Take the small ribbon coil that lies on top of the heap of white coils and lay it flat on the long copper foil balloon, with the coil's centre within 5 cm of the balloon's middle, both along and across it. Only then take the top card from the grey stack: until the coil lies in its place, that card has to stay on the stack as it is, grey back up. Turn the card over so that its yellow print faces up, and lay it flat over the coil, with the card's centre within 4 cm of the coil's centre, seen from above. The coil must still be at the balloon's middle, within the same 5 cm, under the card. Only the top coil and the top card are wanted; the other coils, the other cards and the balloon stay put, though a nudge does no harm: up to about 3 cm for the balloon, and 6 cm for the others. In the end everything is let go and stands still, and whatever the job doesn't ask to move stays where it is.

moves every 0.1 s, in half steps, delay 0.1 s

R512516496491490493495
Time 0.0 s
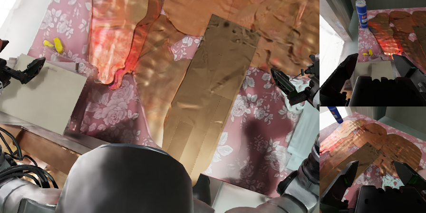C580 R567629300470559575594507532082e566625232 L427629305532560573592499461082e421627241

R521534491482482485495
R529546488473476480492
R527548488473472480494
R529548488473472480491e527454490
R529548488473472480494e525450494
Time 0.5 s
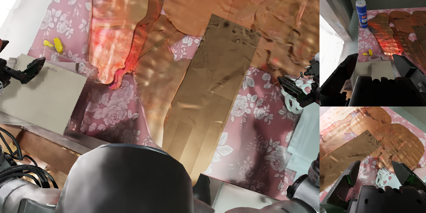C580 R572638298469575559589501546070e569620231 L427629305532560573592499461082e421627241

R529546488473472480492
R527550488473472482494
R529546488473472480491
R534546485472474478494
R540546484472476476492e500472528
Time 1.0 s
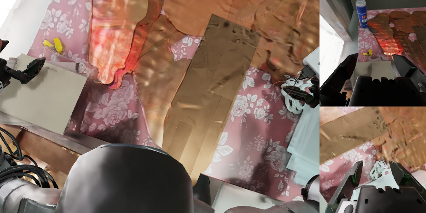C580 R576648296470587538578500562059e571613233 L427629305532560573592499461082e421627241

R542546482472474474494e498474531
R538542482472476478491
R528540486477480483494
R528534486480484485500
R519520489486490490500
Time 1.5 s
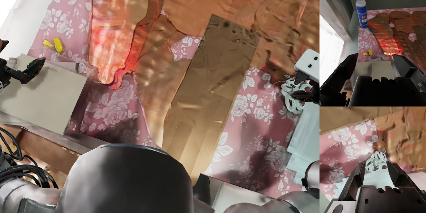C580 R582658293480596517566501575048e570610240 L427629305532560573592499461082e421627241

R517514491491492491494
R515510494493492491494
R514510498493492491500
R514510498491492491500
R514512496491492491500e491488522
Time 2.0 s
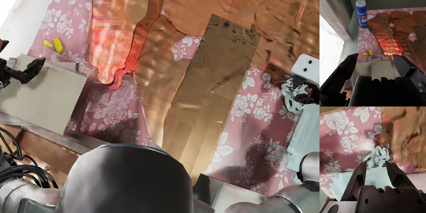C580 R585662291485599508560503580042e568610243 L427629305532560573592499461082e421627241

R513512494491492491500e491488522
R511508494493496495500
R506502499
hold
R501496504
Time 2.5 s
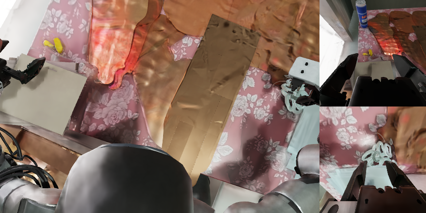C580 R587665289490599501557505582042e567608247 L427629305532560573592499461082e421627241

R501496504
R501496504
R499496504
R501496504
hold
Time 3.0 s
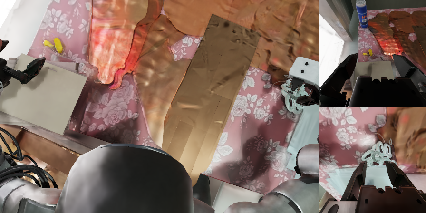C580 R587665290489599502557505582042e567608247 L427629305532560573592499461082e421627241

hold
hold
hold
R500506500
R500512502
R500514502
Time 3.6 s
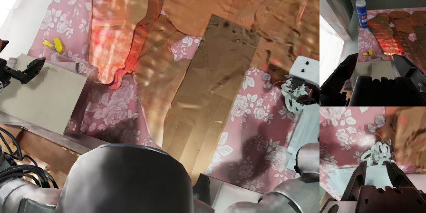C580 R587665290489599502557504582042e566608248 L427629305532560573592499461082e421627241

R502514500
R504516497
R504514497
R504514497
R506516497
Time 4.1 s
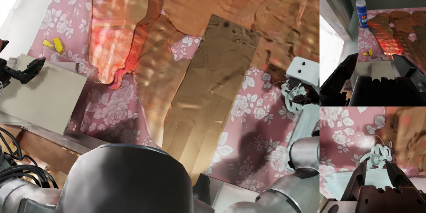C580 R586668291488599503558504582042e564609250 L427629305532560573592499461082e421627241

R504516497
R505512495
R505510495
R505510495
R504510497
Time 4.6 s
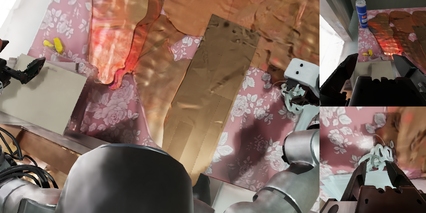C580 R586670291488599504558504581042e562610253 L427629305532560573592499461082e421627241

R504510497
R504510497
R502510498500498498500
R500500500500500500500
hold
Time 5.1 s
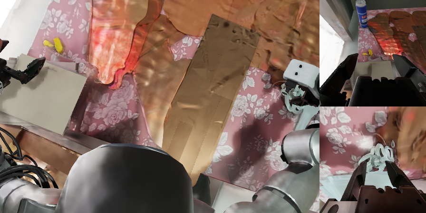C580 R586671291489599504558503581042e562610253 L427629305532560573592499461082e421627241

hold
hold
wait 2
R500500500500500500472
R500500500500500500472
R500500498500500500483
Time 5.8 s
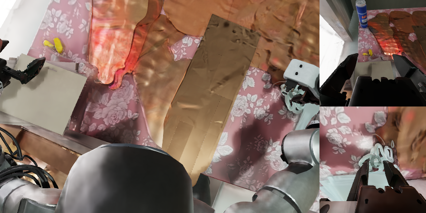C580 R586671291489599504558503581026e562610253 L427629305532560573592499461082e421627241

R500500498500500500489
R500500498500500500489
R500500500500500500489
R500490498
R500480498
R504462501498500502490
R506468501
R504480501
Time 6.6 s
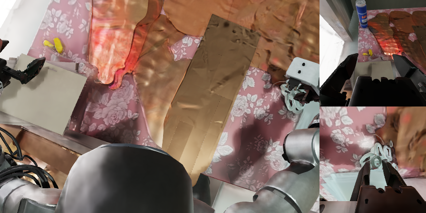C580 R587668291488599503558504581026e562609253 L427629305532560573592499461082e421627241

R500494500
R502494502
R502496502
R502496500
hold
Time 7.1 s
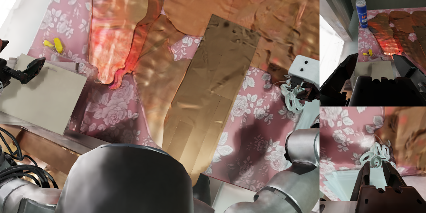C580 R587666291488599503558504582026e562608253 L427629305532560573592499461082e421627241

hold
hold
hold
R471500498500496500490
R441498498500494500490
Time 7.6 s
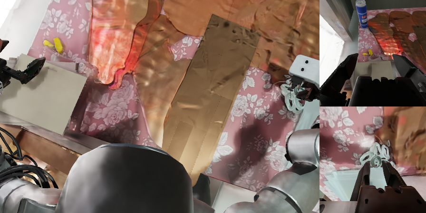C580 R587667290489599502558505581026e564608251 L427629305532560573592499461082e421627241

R408488509504490501490
R391480528509488505490
R403482516507492503490
R411484511504494501490
R414486508504494501490e501492504
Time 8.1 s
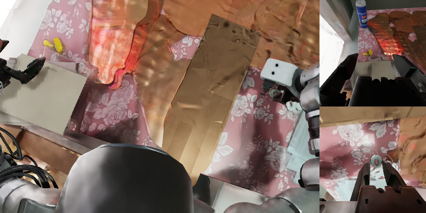C580 R570666290488599500552506585026e569611242 L427629305532560573592499461082e421627241

R414488507504494499490e496492513
R412492505504492501490
R412492505504494499490
R412490507504492501490
R412488509506494499490
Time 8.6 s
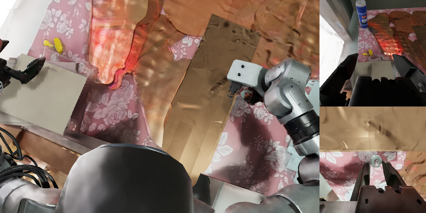C580 R548665289487599499546507588026e567611245 L427629305532560573592499461082e421627241

R419494510506494497490
R423500509506494499490e469504539
R437504509506496499490e473502534
R460502506
R467510507
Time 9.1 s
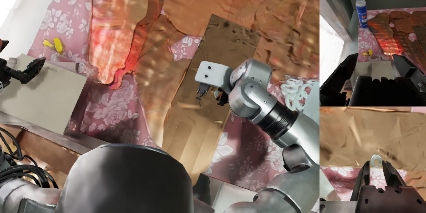C580 R535665289488599499543506590026e562612251 L427629305532560573592499461082e421627241

R473514510
R469516513506500501490
R478512513506500501490
R482510513
R490504514506502499490
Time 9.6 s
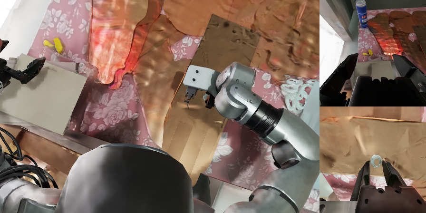C580 R529669288488599498542507591026e559615253 L427629305532560573592499461082e421627241

R494506513506502499490
R496508515506502499490
R494510515508500501490
R492512515508500501490
R494506515506500501490
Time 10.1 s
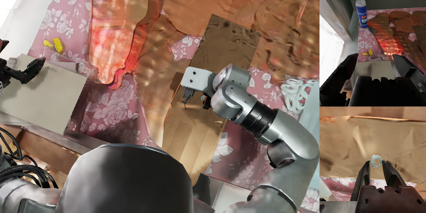C580 R529672288488599498543507590026e557617253 L427629305532560573592499461082e421627241

R492500515506500501490
R494498515506500501490
R494496515508500501490
R494496513506500501490
R494496513506500501490
R494496513506500501490
R494496513506500501490
R494496513508500501490
R494496515508500501515
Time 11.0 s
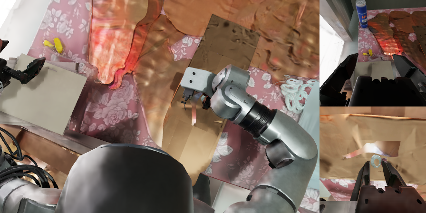C580 R529673288488599497543507590026e557618253 L427629305532560573592499461082e421627241

R494496513506498501515
R494496513506498501511
R496496513506500501500
R496496513506500501500
R496496511
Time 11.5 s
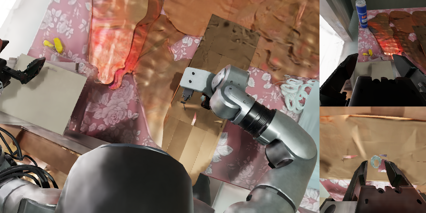C580 R528673289488599499542506590039e557618253 L427629305532560573592499461082e421627241

R497496508
R499484504
R500472502
R508448499
R512430496
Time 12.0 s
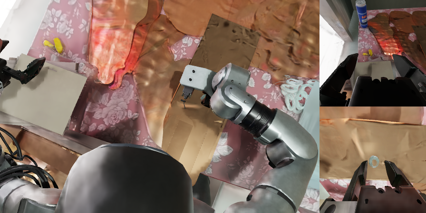C580 R528670290489599501542504590039e557617254 L427629305532560573592499461082e421627241

R507448493
R497474492
R495494495
R498494498
R498494498
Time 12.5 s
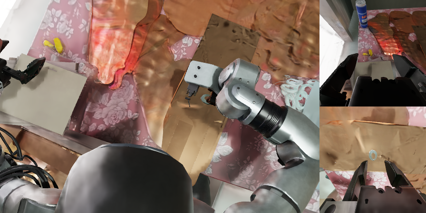C580 R530663290489599502542503591039e560612254 L427629305532560573592499461082e421627241

R498496498
hold
hold
hold
hold
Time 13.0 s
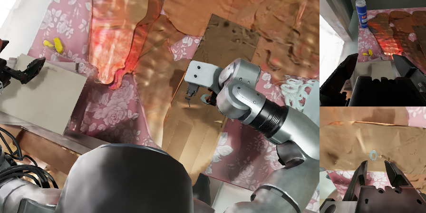C580 R530663289488599501542504590039e561611253 L427629305532560573592499461082e421628240

hold
R526482496 L498508484496496488500
R549466491 L496514470495492477500
R553462488 L495512468494490475500
R547466487501500506500 L496510462494488471500
R553466490503504508500 L496514456493488465500
R540476496503504506500e526468468 L497512466494490473500
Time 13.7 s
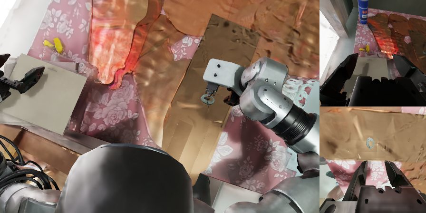C580 R542655288488599503545503589039e567606247 L426634298537558572593479469082e423631236

R526480500510510513500e521478467 L497508466496490472500
R524488500513520520500 L498512460493488469500
R535486501518530526500 L496520448490486461500
R532476511524530527500 L494520448490486459500
R535472517526530527500 L494518448490486457500
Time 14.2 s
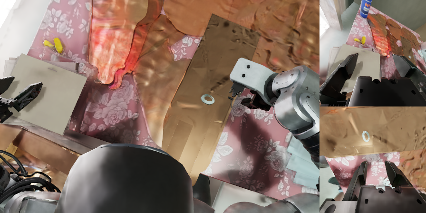C580 R549652287476596513557503582039e572603237 L424639288544553573587455479082e425634228

R539470521528532526500 L494518448490484457500
R539468521528532526500 L501514449493486454500
R541468520528532524500 L501514451493486454500
R543466520528532524500 L495518454492484457500
R545468518528532524500 L493520454492484459500
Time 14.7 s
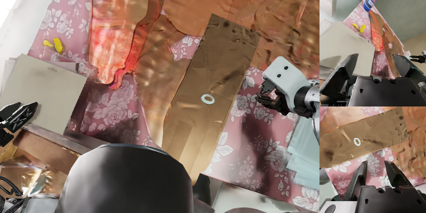C580 R558647289465587536575502567039e575605226 L423645277550544574570429494082e426635217

R545470516528532526500 L496524458492484457500
R545470516526532525500 L496524460492486457500
R532478511518522515500 L494530458490486459500
R519488505509512507500 L492536457490484459500
R508498499 L492552457490486459500e502482461
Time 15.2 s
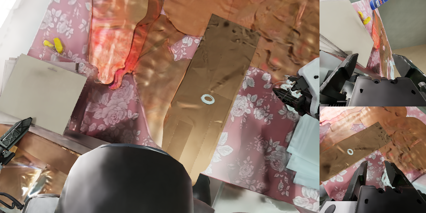C580 R566641292462575554585505553039e575608220 L422651268553534578548412506082e429635211

R506504497 L490564459490486459500e496480470
R505506495 L492550473496490470500
R503506495 L493554481496488470500
R501504496 L491562481493488469500
L491558481490490475500
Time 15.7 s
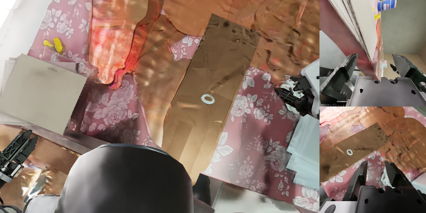C580 R567641292462574555585505552039e574608220 L420665262553523582520403514082e429633208

L501552494489492479500
L511544506491494483500
L510536511494494485500
L512524510495498493500
L512512510e498498500
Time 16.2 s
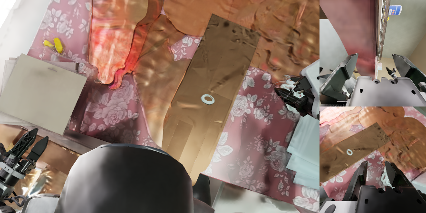C580 R567641292462574555586505551039e574608219 L422673263552520583507402519082e428635213

L512506514e499498496
L510500515
L510500513
L510500513
L510500513
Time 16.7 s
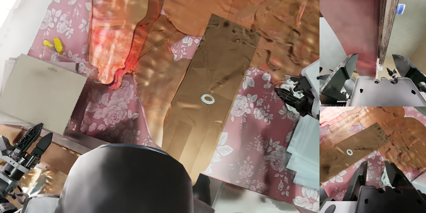C580 R567641292462574555586505551039e574608219 L424675267553521582508402520082e428636215

L508498511
L505498505
hold
hold
hold
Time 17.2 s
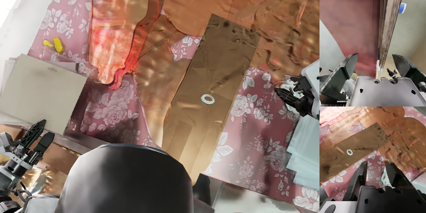C580 R567641292462574555586505551039e574608219 L425675269553521582508402520082e429637215

L500514498
L499530496
L503534493
L504528489
L512514486
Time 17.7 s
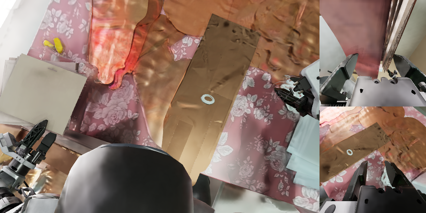C580 R567641292462574555586505551039e574608219 L425678269552520583506402519082e429637217

L520508483
L523504480
L521504481
L523504480
L523504480
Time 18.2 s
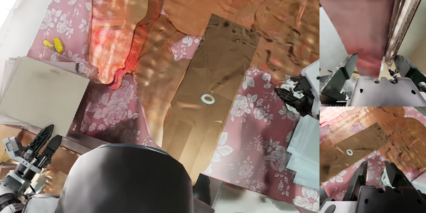C580 R567641292462574555586505551039e574608219 L429679266552519583507402519082e432638213

L523504478
L523502478
L523502478
L523502480
L523502480
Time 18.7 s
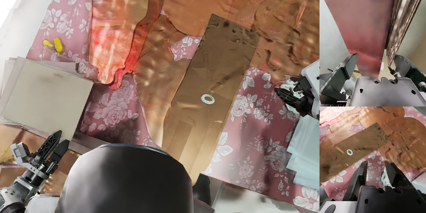C580 R567641292462574555586505551039e574608219 L434679262552520583507402519082e436639208

L523502480
L521504481
L520502483
L518502485
L514500488
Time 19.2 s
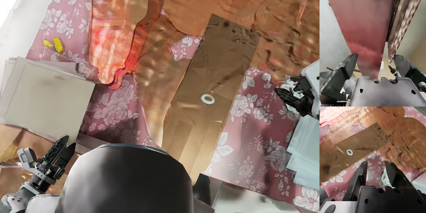C580 R567641292462574555586505551039e574608219 L439679259552520583507402519082e440639204

L509496491
L505488493
L503484495
L501488496
L501494496
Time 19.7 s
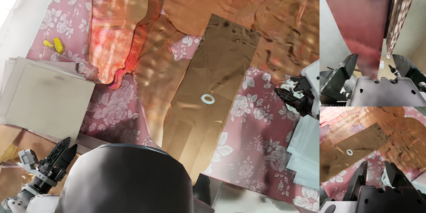C580 R567641292462574555586505551039e574608219 L440677258553520583508402519082e442638202

L501500494
L501500494
L499500494
L499500496
hold
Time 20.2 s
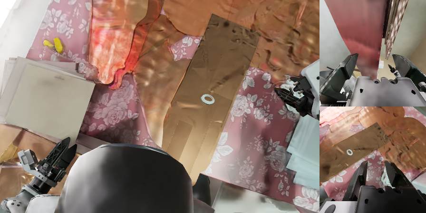C580 R567641292462574555586505551039e574608219 L440676258553520583507402519082e442638202

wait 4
L494502511
L487504522
L485506524
L487506520
L488506518
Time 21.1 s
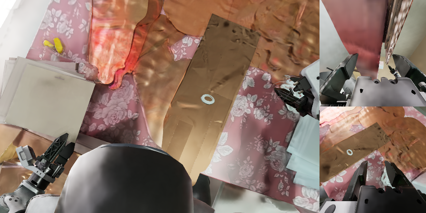C580 R567641292462574555586505551039e574608219 L439677261552520583507402520082e440639204

L488504518
L490504516
L490506514
L493508509
L497510505
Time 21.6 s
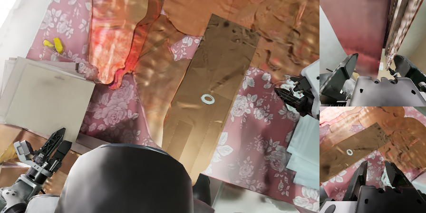C580 R567641292462574555586505551039e574608219 L436678264552520583506402520082e438640207

L500508502
L500506502
L502504502
L503502504
L503502504
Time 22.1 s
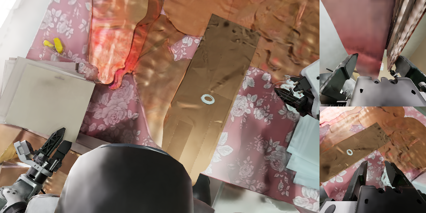C580 R567641292462574555586505551039e574608219 L436679264552521583506402520082e438640208

hold
hold
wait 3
L501500496
L505500491
L506500489
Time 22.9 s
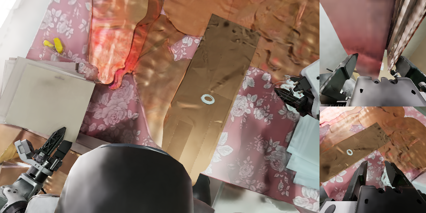C580 R567641292462574555586505551039e574608219 L437679264552520583507402520082e438640208

L508500487
L508500487
L510500484
L510500484
L510500486
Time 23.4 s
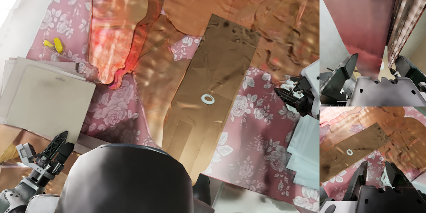C580 R567641292462574555586505551039e574608219 L438679262553520583507402520082e439639206

L507500491
L503500495
hold
hold
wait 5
L503494492489498506500
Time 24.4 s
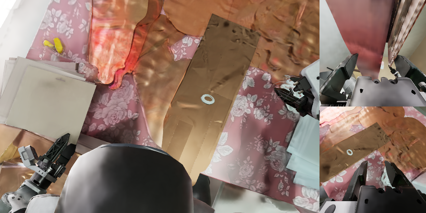C580 R567641292462574555586505551039e574608219 L439679260553521583507402520082e441639204

L506490485479496511500
L508486483474494514500
L506484487478496513500
L505486491485498510500
L503488492485498510500
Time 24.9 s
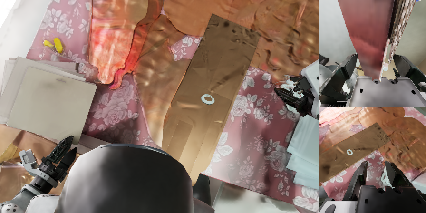C580 R567641292462574555586505551039e574608219 L441677257548539579515408536082e446638199

L503492490483496511500e514490482
L504492489485496508500e509488480
L504492497495498505500
L503496506
L501502504
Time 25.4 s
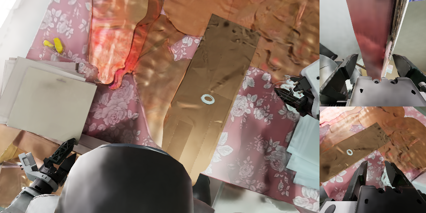C580 R567641292462574555586505551039e574608219 L441676254544549576519413545082e449637197

Le488488490
Le488488490
hold
L503498506
hold
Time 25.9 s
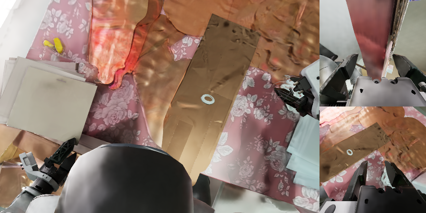C580 R567641292462574555586505551039e574608219 L442677254544549576520413545082e447636196

hold
hold
hold
hold
L502498500
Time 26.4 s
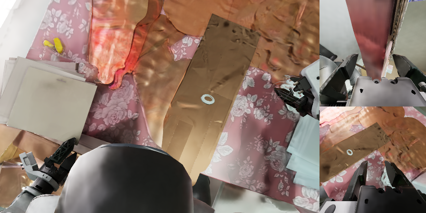C580 R567641292462574555586505551039e574608219 L442677255544548576519412544082e448636196

L504496499
L516496500
L528498498
L524500497
L512502498e499490490
L504508497e491490491
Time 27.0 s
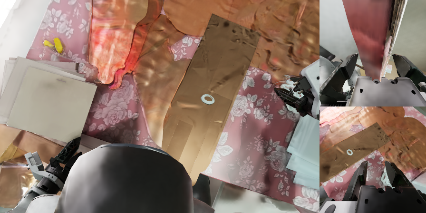C580 R567641292462574555586505551039e574608219 L445676255544547576519412544082e450636195

L498506498
L494502499
L487500496
L485500494
L483500492
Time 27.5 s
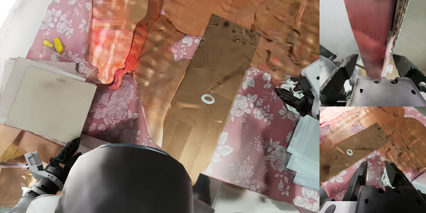C580 R567641292462574555586505551039e574608219 L444677255544548576519412544082e448635194

L481502493
L487502494
L485502492
L485502492
L487502492
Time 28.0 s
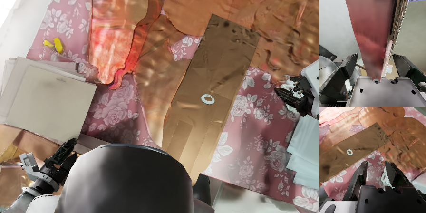C580 R567641292462574555586505551039e574608219 L441677254544547577519412543082e446634194

L491504493
L495502495
L497502494
L497502496
L497502496
L497502496
L497502496
hold
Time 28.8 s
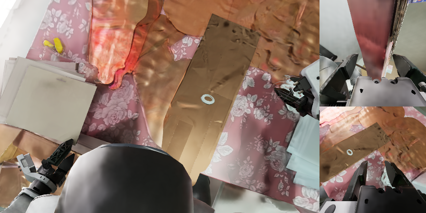C580 R567641292462574555586505551039e574608219 L440677254543548576519412544082e445634194

hold
hold
hold
L494470499501502504500
L490442497501502508500
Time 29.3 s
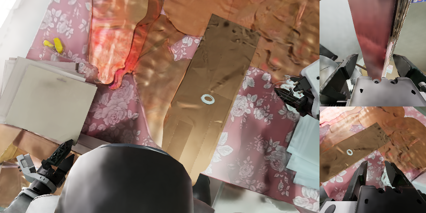C580 R567641292462574555586505551039e574608219 L440677253543549576520413545082e445633194

L481414507505508520500
L476406518511512531500
L472418526512518539500
L470432529512518541500e459464494
L468454531510520539500e454468503
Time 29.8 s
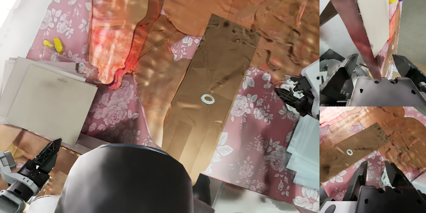C580 R567641292462574555586505551039e574608219 L434661255539557573545420539082e440627191

L470466531507520537500
L471476535507522537500
L464482533506522540500
L463486536506522542500
L462486534504522540500
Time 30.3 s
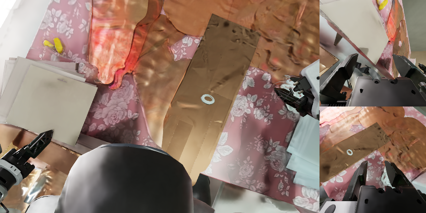C580 R567641292462574555586505551039e574608219 L428656261534565568570434528082e431623194

L464490533504522540500
L466490533504522540500
L469496537506522540500
L471498539506524540500
L474504544501528536500
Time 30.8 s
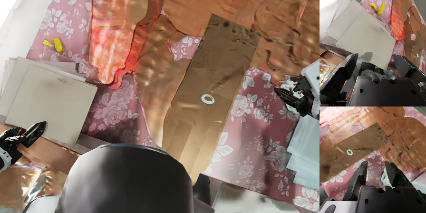C580 R567641292462574555586505551039e574608219 L421653268526572564590457512082e423620201

L475508548499532535500
L478516554496534531500
L479524552496532531500
L487518534499520520500
L488518528498518516500
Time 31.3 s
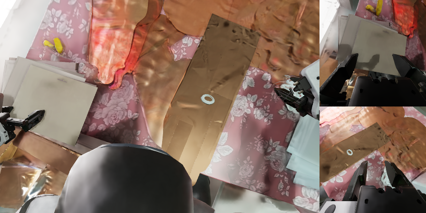C580 R567641292462574555586505551039e574608219 L417656278522580556597480489082e416616212

L490514530500518516500
L489514536501520518500
L492510525502512512500
L494510517501506508500
L496510511
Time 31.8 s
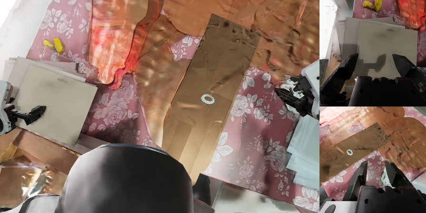C580 R567641292462574555586505551039e574608219 L416660283520584551597490478082e414614218

L496510513
L494510513
L496510513504502501500
L496510513
L496504513
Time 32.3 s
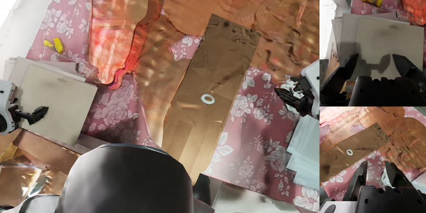C580 R567641292462574555586505551039e574608219 L416664283520584550597491476082e414615219

L497500510
L497498507
L497498507
L497498505
L497498505
L497498505
L497498507
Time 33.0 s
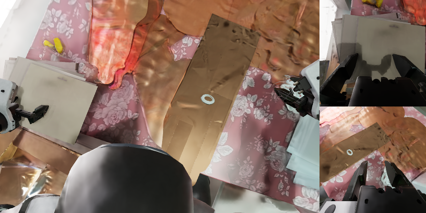C580 R567641292462574555586505551039e574608219 L416664284520583551597491476082e414616219

L499498504
hold
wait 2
L500496502
L500496502
hold
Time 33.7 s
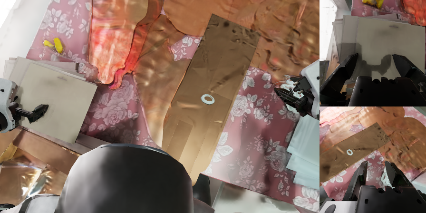C580 R567641292462574555586505551039e574608219 L416664285520583551597491476082e414616219

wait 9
L494498501
L490496503
L482498505
L479502505
L484506504
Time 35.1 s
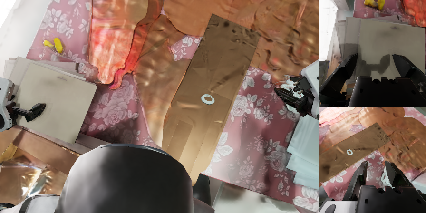C580 R567641292462574555586505551039e574608219 L414663286520583552597491476082e414615220

L492510499
L499510496
L503506495
L509506493
L513504492
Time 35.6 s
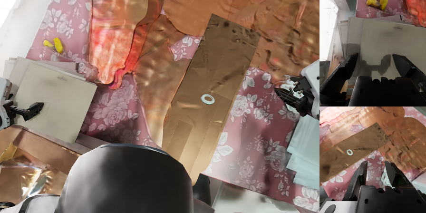C580 R567641292462574555586505551039e574608219 L413663286520583552597492476082e414615220

L513504490
L513502492
L513502492
L511502492
L507502493
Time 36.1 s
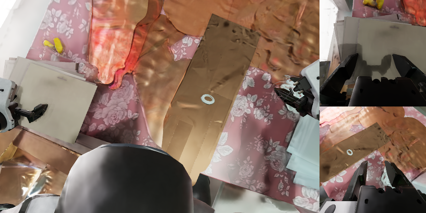C580 R567641292462574555586505551039e574608219 L416663285520583552597493475082e414616219

L503502495
L501502496
L501504496
L501504496
L501504496
hold
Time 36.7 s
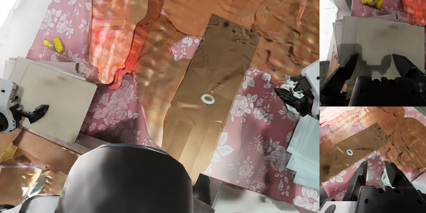C580 R567641292462574555586505551039e574608219 L416663284520583552597492476082e414616219

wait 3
L492498503
L487496506
L479498509
L479500511
L485504508
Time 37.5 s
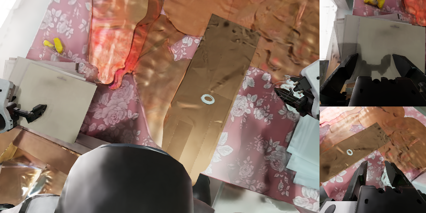C580 R567641292462574555586505551039e574608219 L414663285521583552597491477082e414615219

L491506505
L496504501
L500504498
L503504495
L507502493
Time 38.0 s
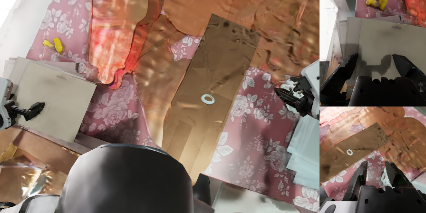C580 R567641292462574555586505551039e574608219 L413664286520583553597491476082e414616220

L511502492
L513502490
L513502492
L513502492
L509502493
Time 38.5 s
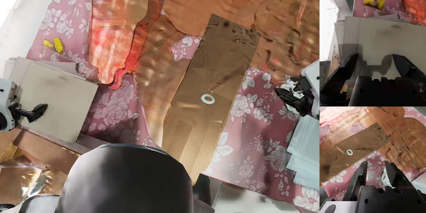C580 R567641292462574555586505551039e574608219 L415664285519583553597493476082e414616219

L505502495
L501502496
L501502496
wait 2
L494502501
L490502503
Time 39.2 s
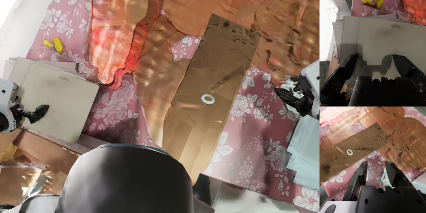C580 R567641292462574555586505551039e574608219 L416664285520583552597492476082e414616219

L490502503
L486504504
L483504507
L483504507
L486504502
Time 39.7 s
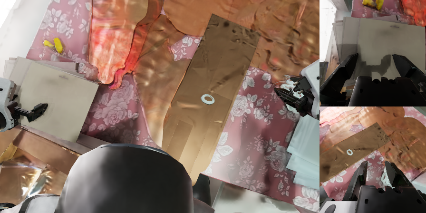C580 R567641292462574555586505551039e574608219 L415663286522582552596490475082e414616220

L490504499
L492504499
L492504499
L492504499
L494504499
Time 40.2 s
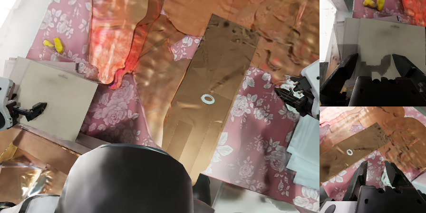C580 R567641292462574555586505551039e574608219 L415664286522582552596490475082e414616220

L494504499
L494502499
L494502499
L496502499
L496502499
L496502499
L498502498
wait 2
L500496498
L500490500
L491490505
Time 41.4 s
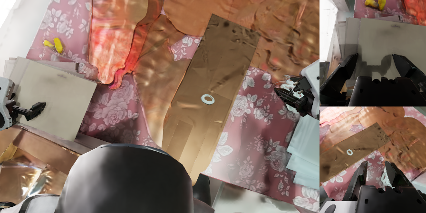C580 R567641292462574555586505551039e574608219 L414664286520583552597492475082e414616221

L484492512
L490498512
L496504511
L509502507506504499500
L511498506506504499500
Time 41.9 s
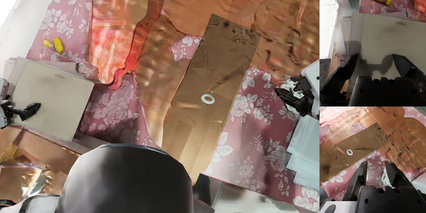C580 R567641292462574555586505551039e574608219 L410665286518584550597492478082e414615221

L517494504506504499500
L520494501
L522494499
L524494499
L524494497
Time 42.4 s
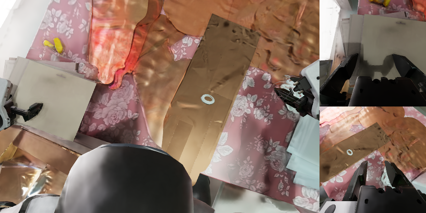C580 R567641292462574555586505551039e574608219 L412665286517584552597495477082e414616220

L524494497501502494500
L520494497501502494500
L518494499
L516494502
L515494504
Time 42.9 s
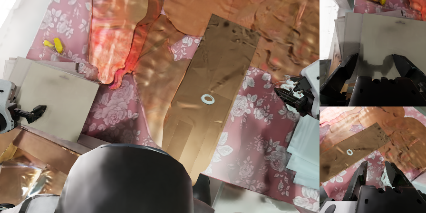C580 R567641292462574555586505551039e574608219 L414665284518584551597494477082e414616219

L511494504
L511494504
L511494504
L511494504
L509494505
L507494505
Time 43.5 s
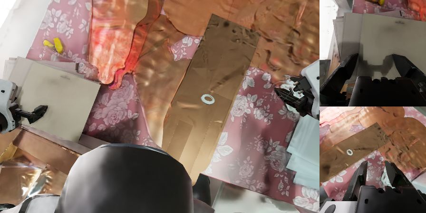C580 R567641292462574555586505551039e574608219 L415665284519584551597493477082e414616219

L503496504
L501496504
L501498504
hold
hold
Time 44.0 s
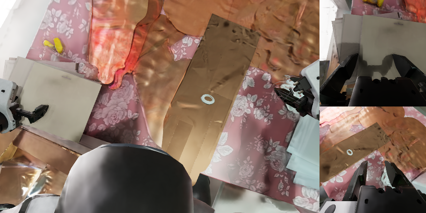C580 R567641292462574555586505551039e574608219 L415664285520583552597492476082e414616219

L498500500
L498498500
L500498498
L502498498
L507498495
L511500492
L507502493
L504500497
hold
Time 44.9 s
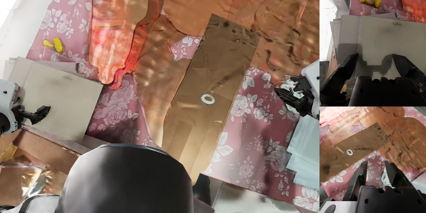C580 R567641292462574555586505551039e574608219 L417664284520583552597492475082e415616218

hold
L503500493
L504500489
L508500487
L510500486
L507500491
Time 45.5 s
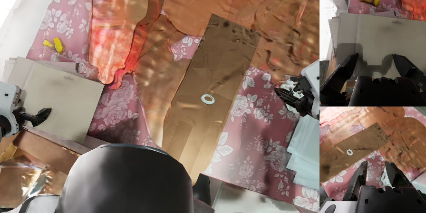C580 R567641292462574555586505551039e574608219 L418664282520583552597492476082e415616217

L507500491
L506500489
L507500491
L503500495
hold
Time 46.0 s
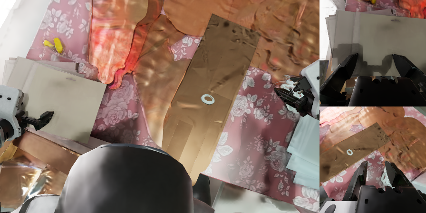C580 R567641292462574555586505551039e574608219 L419664281520583552597492476082e415616215

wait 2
L505502495
L509502495
L515502494
L515500494
L517500491
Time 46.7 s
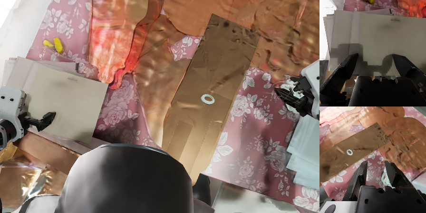C580 R567641292462574555586505551039e574608219 L421664280520583552597492476082e416617214

L515500492
L511500494
L506500497
L502494498
L500488498
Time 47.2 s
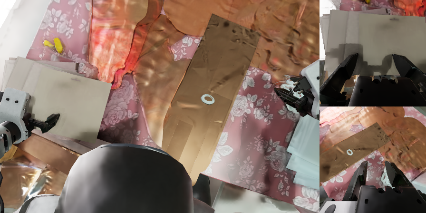C580 R567641292462574555586505551039e574608219 L423664279520583552597492476082e416617212

L508464485501496496487
L518444473501492492487
L522450471505484481488
L523466476506480473495
L519484477507474467493
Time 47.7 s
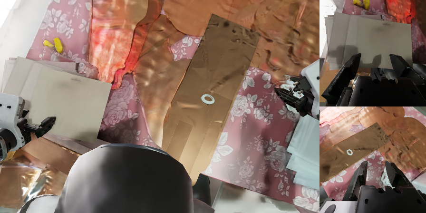C580 R567641292462574555586505551039e574608219 L425656275522581555597485482067e418617208

L521488477505474467495
L523492474505474467493
L525492474505474467500
L525494474507474465494
L525494474507474465500
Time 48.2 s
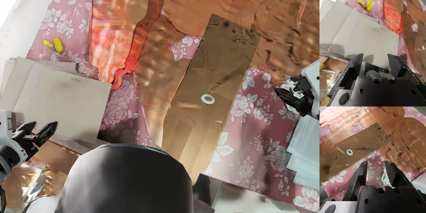C580 R567641292462574555586505551039e574608219 L430655268529570565591459503057e426622198

L525494476507476465494
L529494476507476465495
L529496478504482461495e545514475
L529498478502486459500
L531504475500492456500
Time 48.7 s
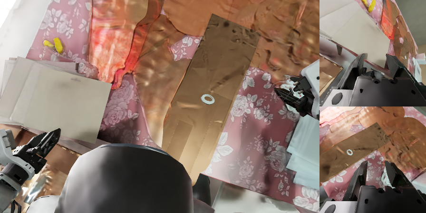C580 R567641292462574555586505551039e574608219 L434655263534558574575436516049e436625191

L530506473499492454500
L532508473499492452495
L534508473499490452495
L534508473499490452495
L537510474499490452500
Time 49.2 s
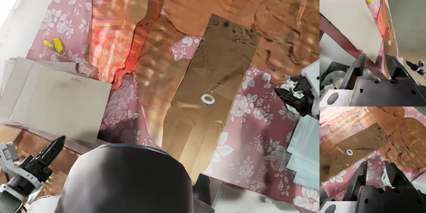C580 R567641292462574555586505551039e574608219 L439657258544546577553417520045e441626189

L535510475499492452500
L535510475499492452500
L533514477500492456495
L533520479498492458495
L524516484498496470500
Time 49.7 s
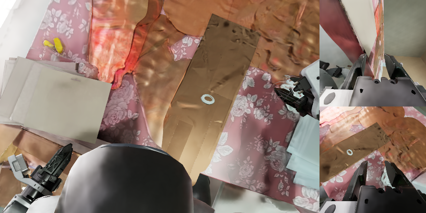C580 R567641292462574555586505551039e574608219 L445659254551530581521405521040e445627188

L521518493499500482500
L518518497501500490500
L518520499501500492500
L516520498501500492500
L514518498501502492500
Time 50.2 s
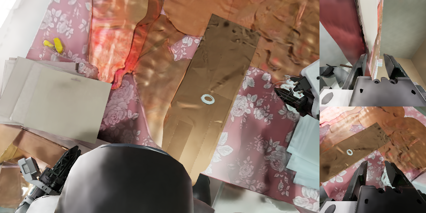C580 R567641292462574555586505551039e574608219 L448663253552523582511403521039e447629189

L514518498501500494500
L516518500501500494500
L514512498
L512506498
L508502497
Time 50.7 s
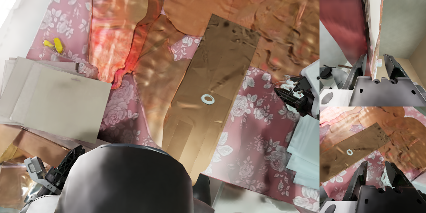C580 R567641292462574555586505551039e574608219 L450666253552521583508402520039e448631190

L508502497
L508502497
L508502497
L506500497
L504500497
hold
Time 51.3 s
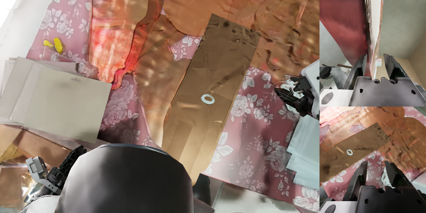C580 R567641292462574555586505551039e574608219 L451666253553521582507402520039e448631190

hold
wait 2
L508498513
L514496526
L522494537
L522494537
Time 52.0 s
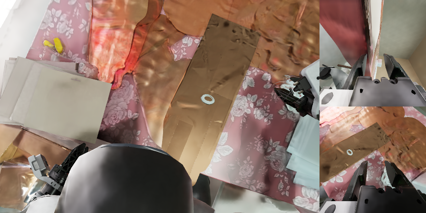C580 R567641292462574555586505551039e574608219 L453666256553521582507402520039e449632191

L519496534
L518498530
L513498520
L510496515
L505494507
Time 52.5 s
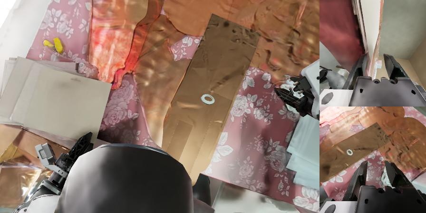C580 R567641292462574555586505551039e574608219 L455666261552522583508402521039e451635194

L505492505
L505482503502502498485
L503474504502502498485
L501466504502500500478
L500462502502500500485
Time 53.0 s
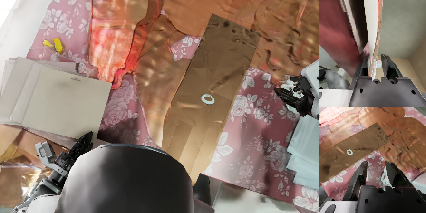C580 R567641292462574555586505551039e574608219 L456663262553521582507402521019e451634193

L500464502502500500481
L500466502502500498488
L501468504
L501470504
L502478502
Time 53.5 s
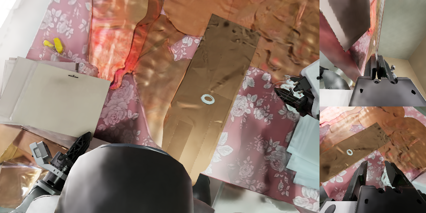C580 R567641292462574555586505551039e574608219 L456658262552522582507402521001e451633192

L500488502
L500494502
L498496502
L498496502
L500496502
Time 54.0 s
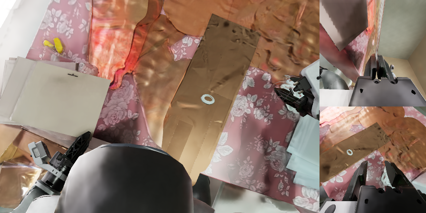C580 R567641292462574555586505551039e574608219 L456656262553521582507402521001e451633191

hold
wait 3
L502498512507504509500
L505496521516508516500
L507498537528516528500
L509502545536520537500
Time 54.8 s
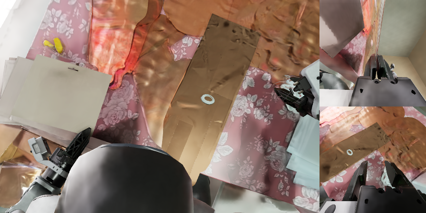C580 R567641292462574555586505551039e574608219 L457655265555517582512402513001e450635194

L510504557545522548500
L513506563550522551500
L518502566554522555500
L520500566556520554500
L523494563558518554500
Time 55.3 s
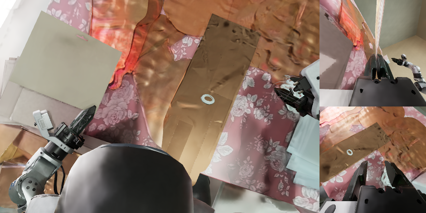C580 R567641292462574555586505551039e574608219 L459653280563507577543414473001e447641205

L527490563558518554500
L531488560560518554500
L535490558560518554500
L538494553562516554500
L541498549563516556500
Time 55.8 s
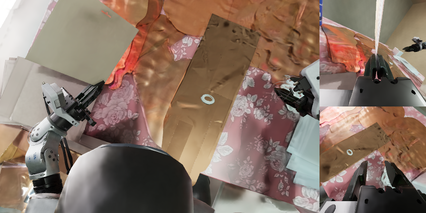C580 R567641292462574555586505551039e574608219 L464648294571499571563455436001e445645217

L547502544563516556500
L550504539563516556500
L555508532563516556499
L559512528563518557500
L566518523565518557500
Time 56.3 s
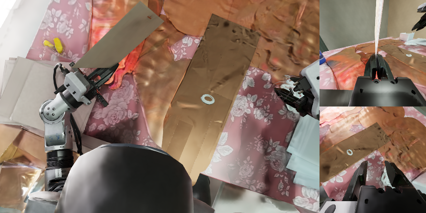C580 R567641292462574555586505551039e574608219 L473647304578496562562513423001e446647230

L568520520565518555500
L573522514565520555500
L576522509563522556500
L578518505563524556499
L579514501562526554499
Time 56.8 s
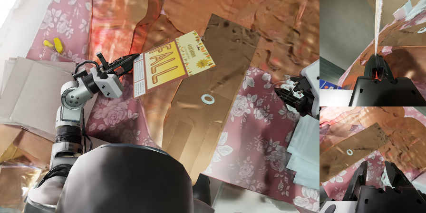C580 R567641292462574555586505551039e574608219 L488649309585503552534572440001e449645244

L580508496562528554500
L582506494562530554500
L582504494564530551500
L582500496566532551500
L578506495563532545500
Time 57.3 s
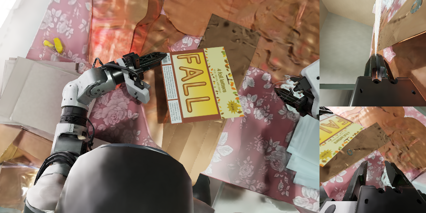C580 R567641292462574555586505551039e574608219 L506649308591515538494597477001e451641253

L572510497559530542500
L544518498539520529500
L520522501518510515500
L506516501507504505500
L505508505505502503500
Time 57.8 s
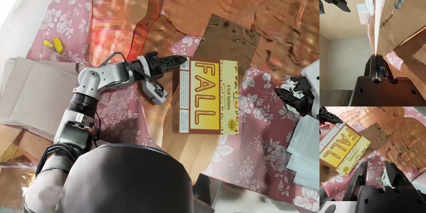C580 R567641292462574555586505551039e574608219 L514653306593522530476597502001e453638258

L505500507507502503500
L505494507
L505492507
L505490505
L503490506
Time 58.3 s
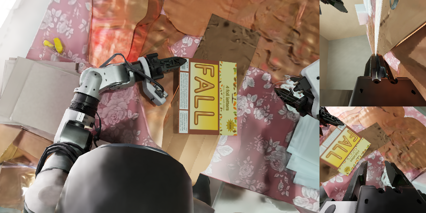C580 R567641292462574555586505551039e574608219 L514655306593523530475597503001e453638258

L503490508
L503492506
L502496502
hold
hold
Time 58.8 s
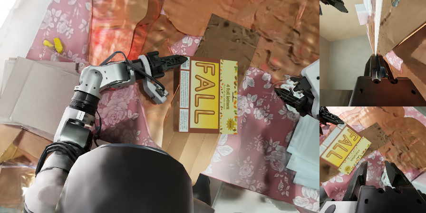C580 R567641292462574555586505551039e574608219 L515654307593523530475597505001e454637259

L506510499495500509517
L512522498493500519517
L518528497491500524531
L518532497492498525521
L502524502492498517516
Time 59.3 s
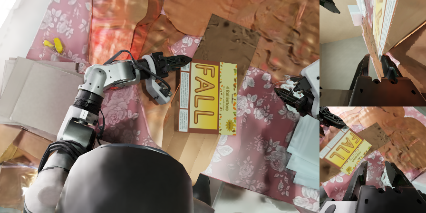C580 R567641292462574555586505551039e574608219 L517657307589534529464593502029e455637259

L489514506496500511506
L477506507
L473502506
L466492505
L462482505
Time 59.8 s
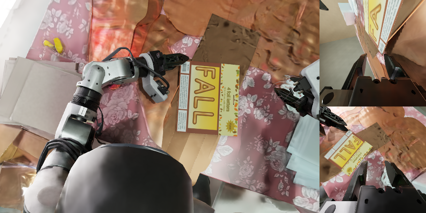C580 R567641292462574555586505551039e574608219 L513660309586542529456590500040e454635261

L452454501
L445430498
L443414494
L442412492
L463438493
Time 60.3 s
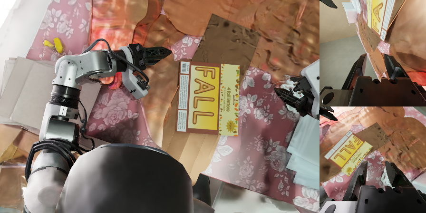C580 R567641292462574555586505551039e574608219 L501650309586543529455589499040e447634261

L483466496
L497490496
L498496498
L498496500
hold
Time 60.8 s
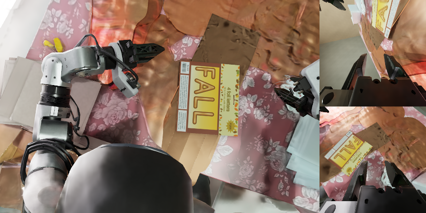C580 R567641292462574555586505551039e574608219 L498644308587541528457590500040e444633260

hold
hold
hold
hold
hold
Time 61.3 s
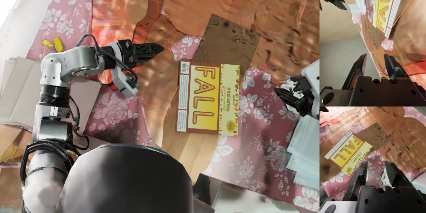C580 R567641292462574555586505551039e574608219 L498644308587541528458591500040e444633260

hold
hold
hold
hold
hold
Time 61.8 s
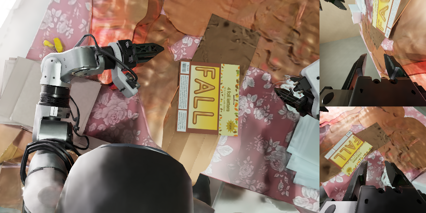C580 R567641292462574555586505551039e574608219 L498644308587541528458591500040e444633260

hold
hold
hold
hold
hold
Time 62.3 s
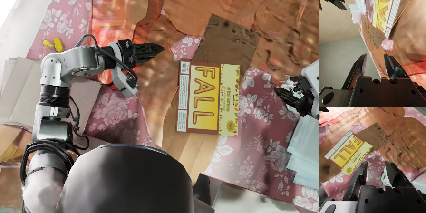C580 R567641292462574555586505551039e574608219 L498644308587541528458591500040e444633260

done
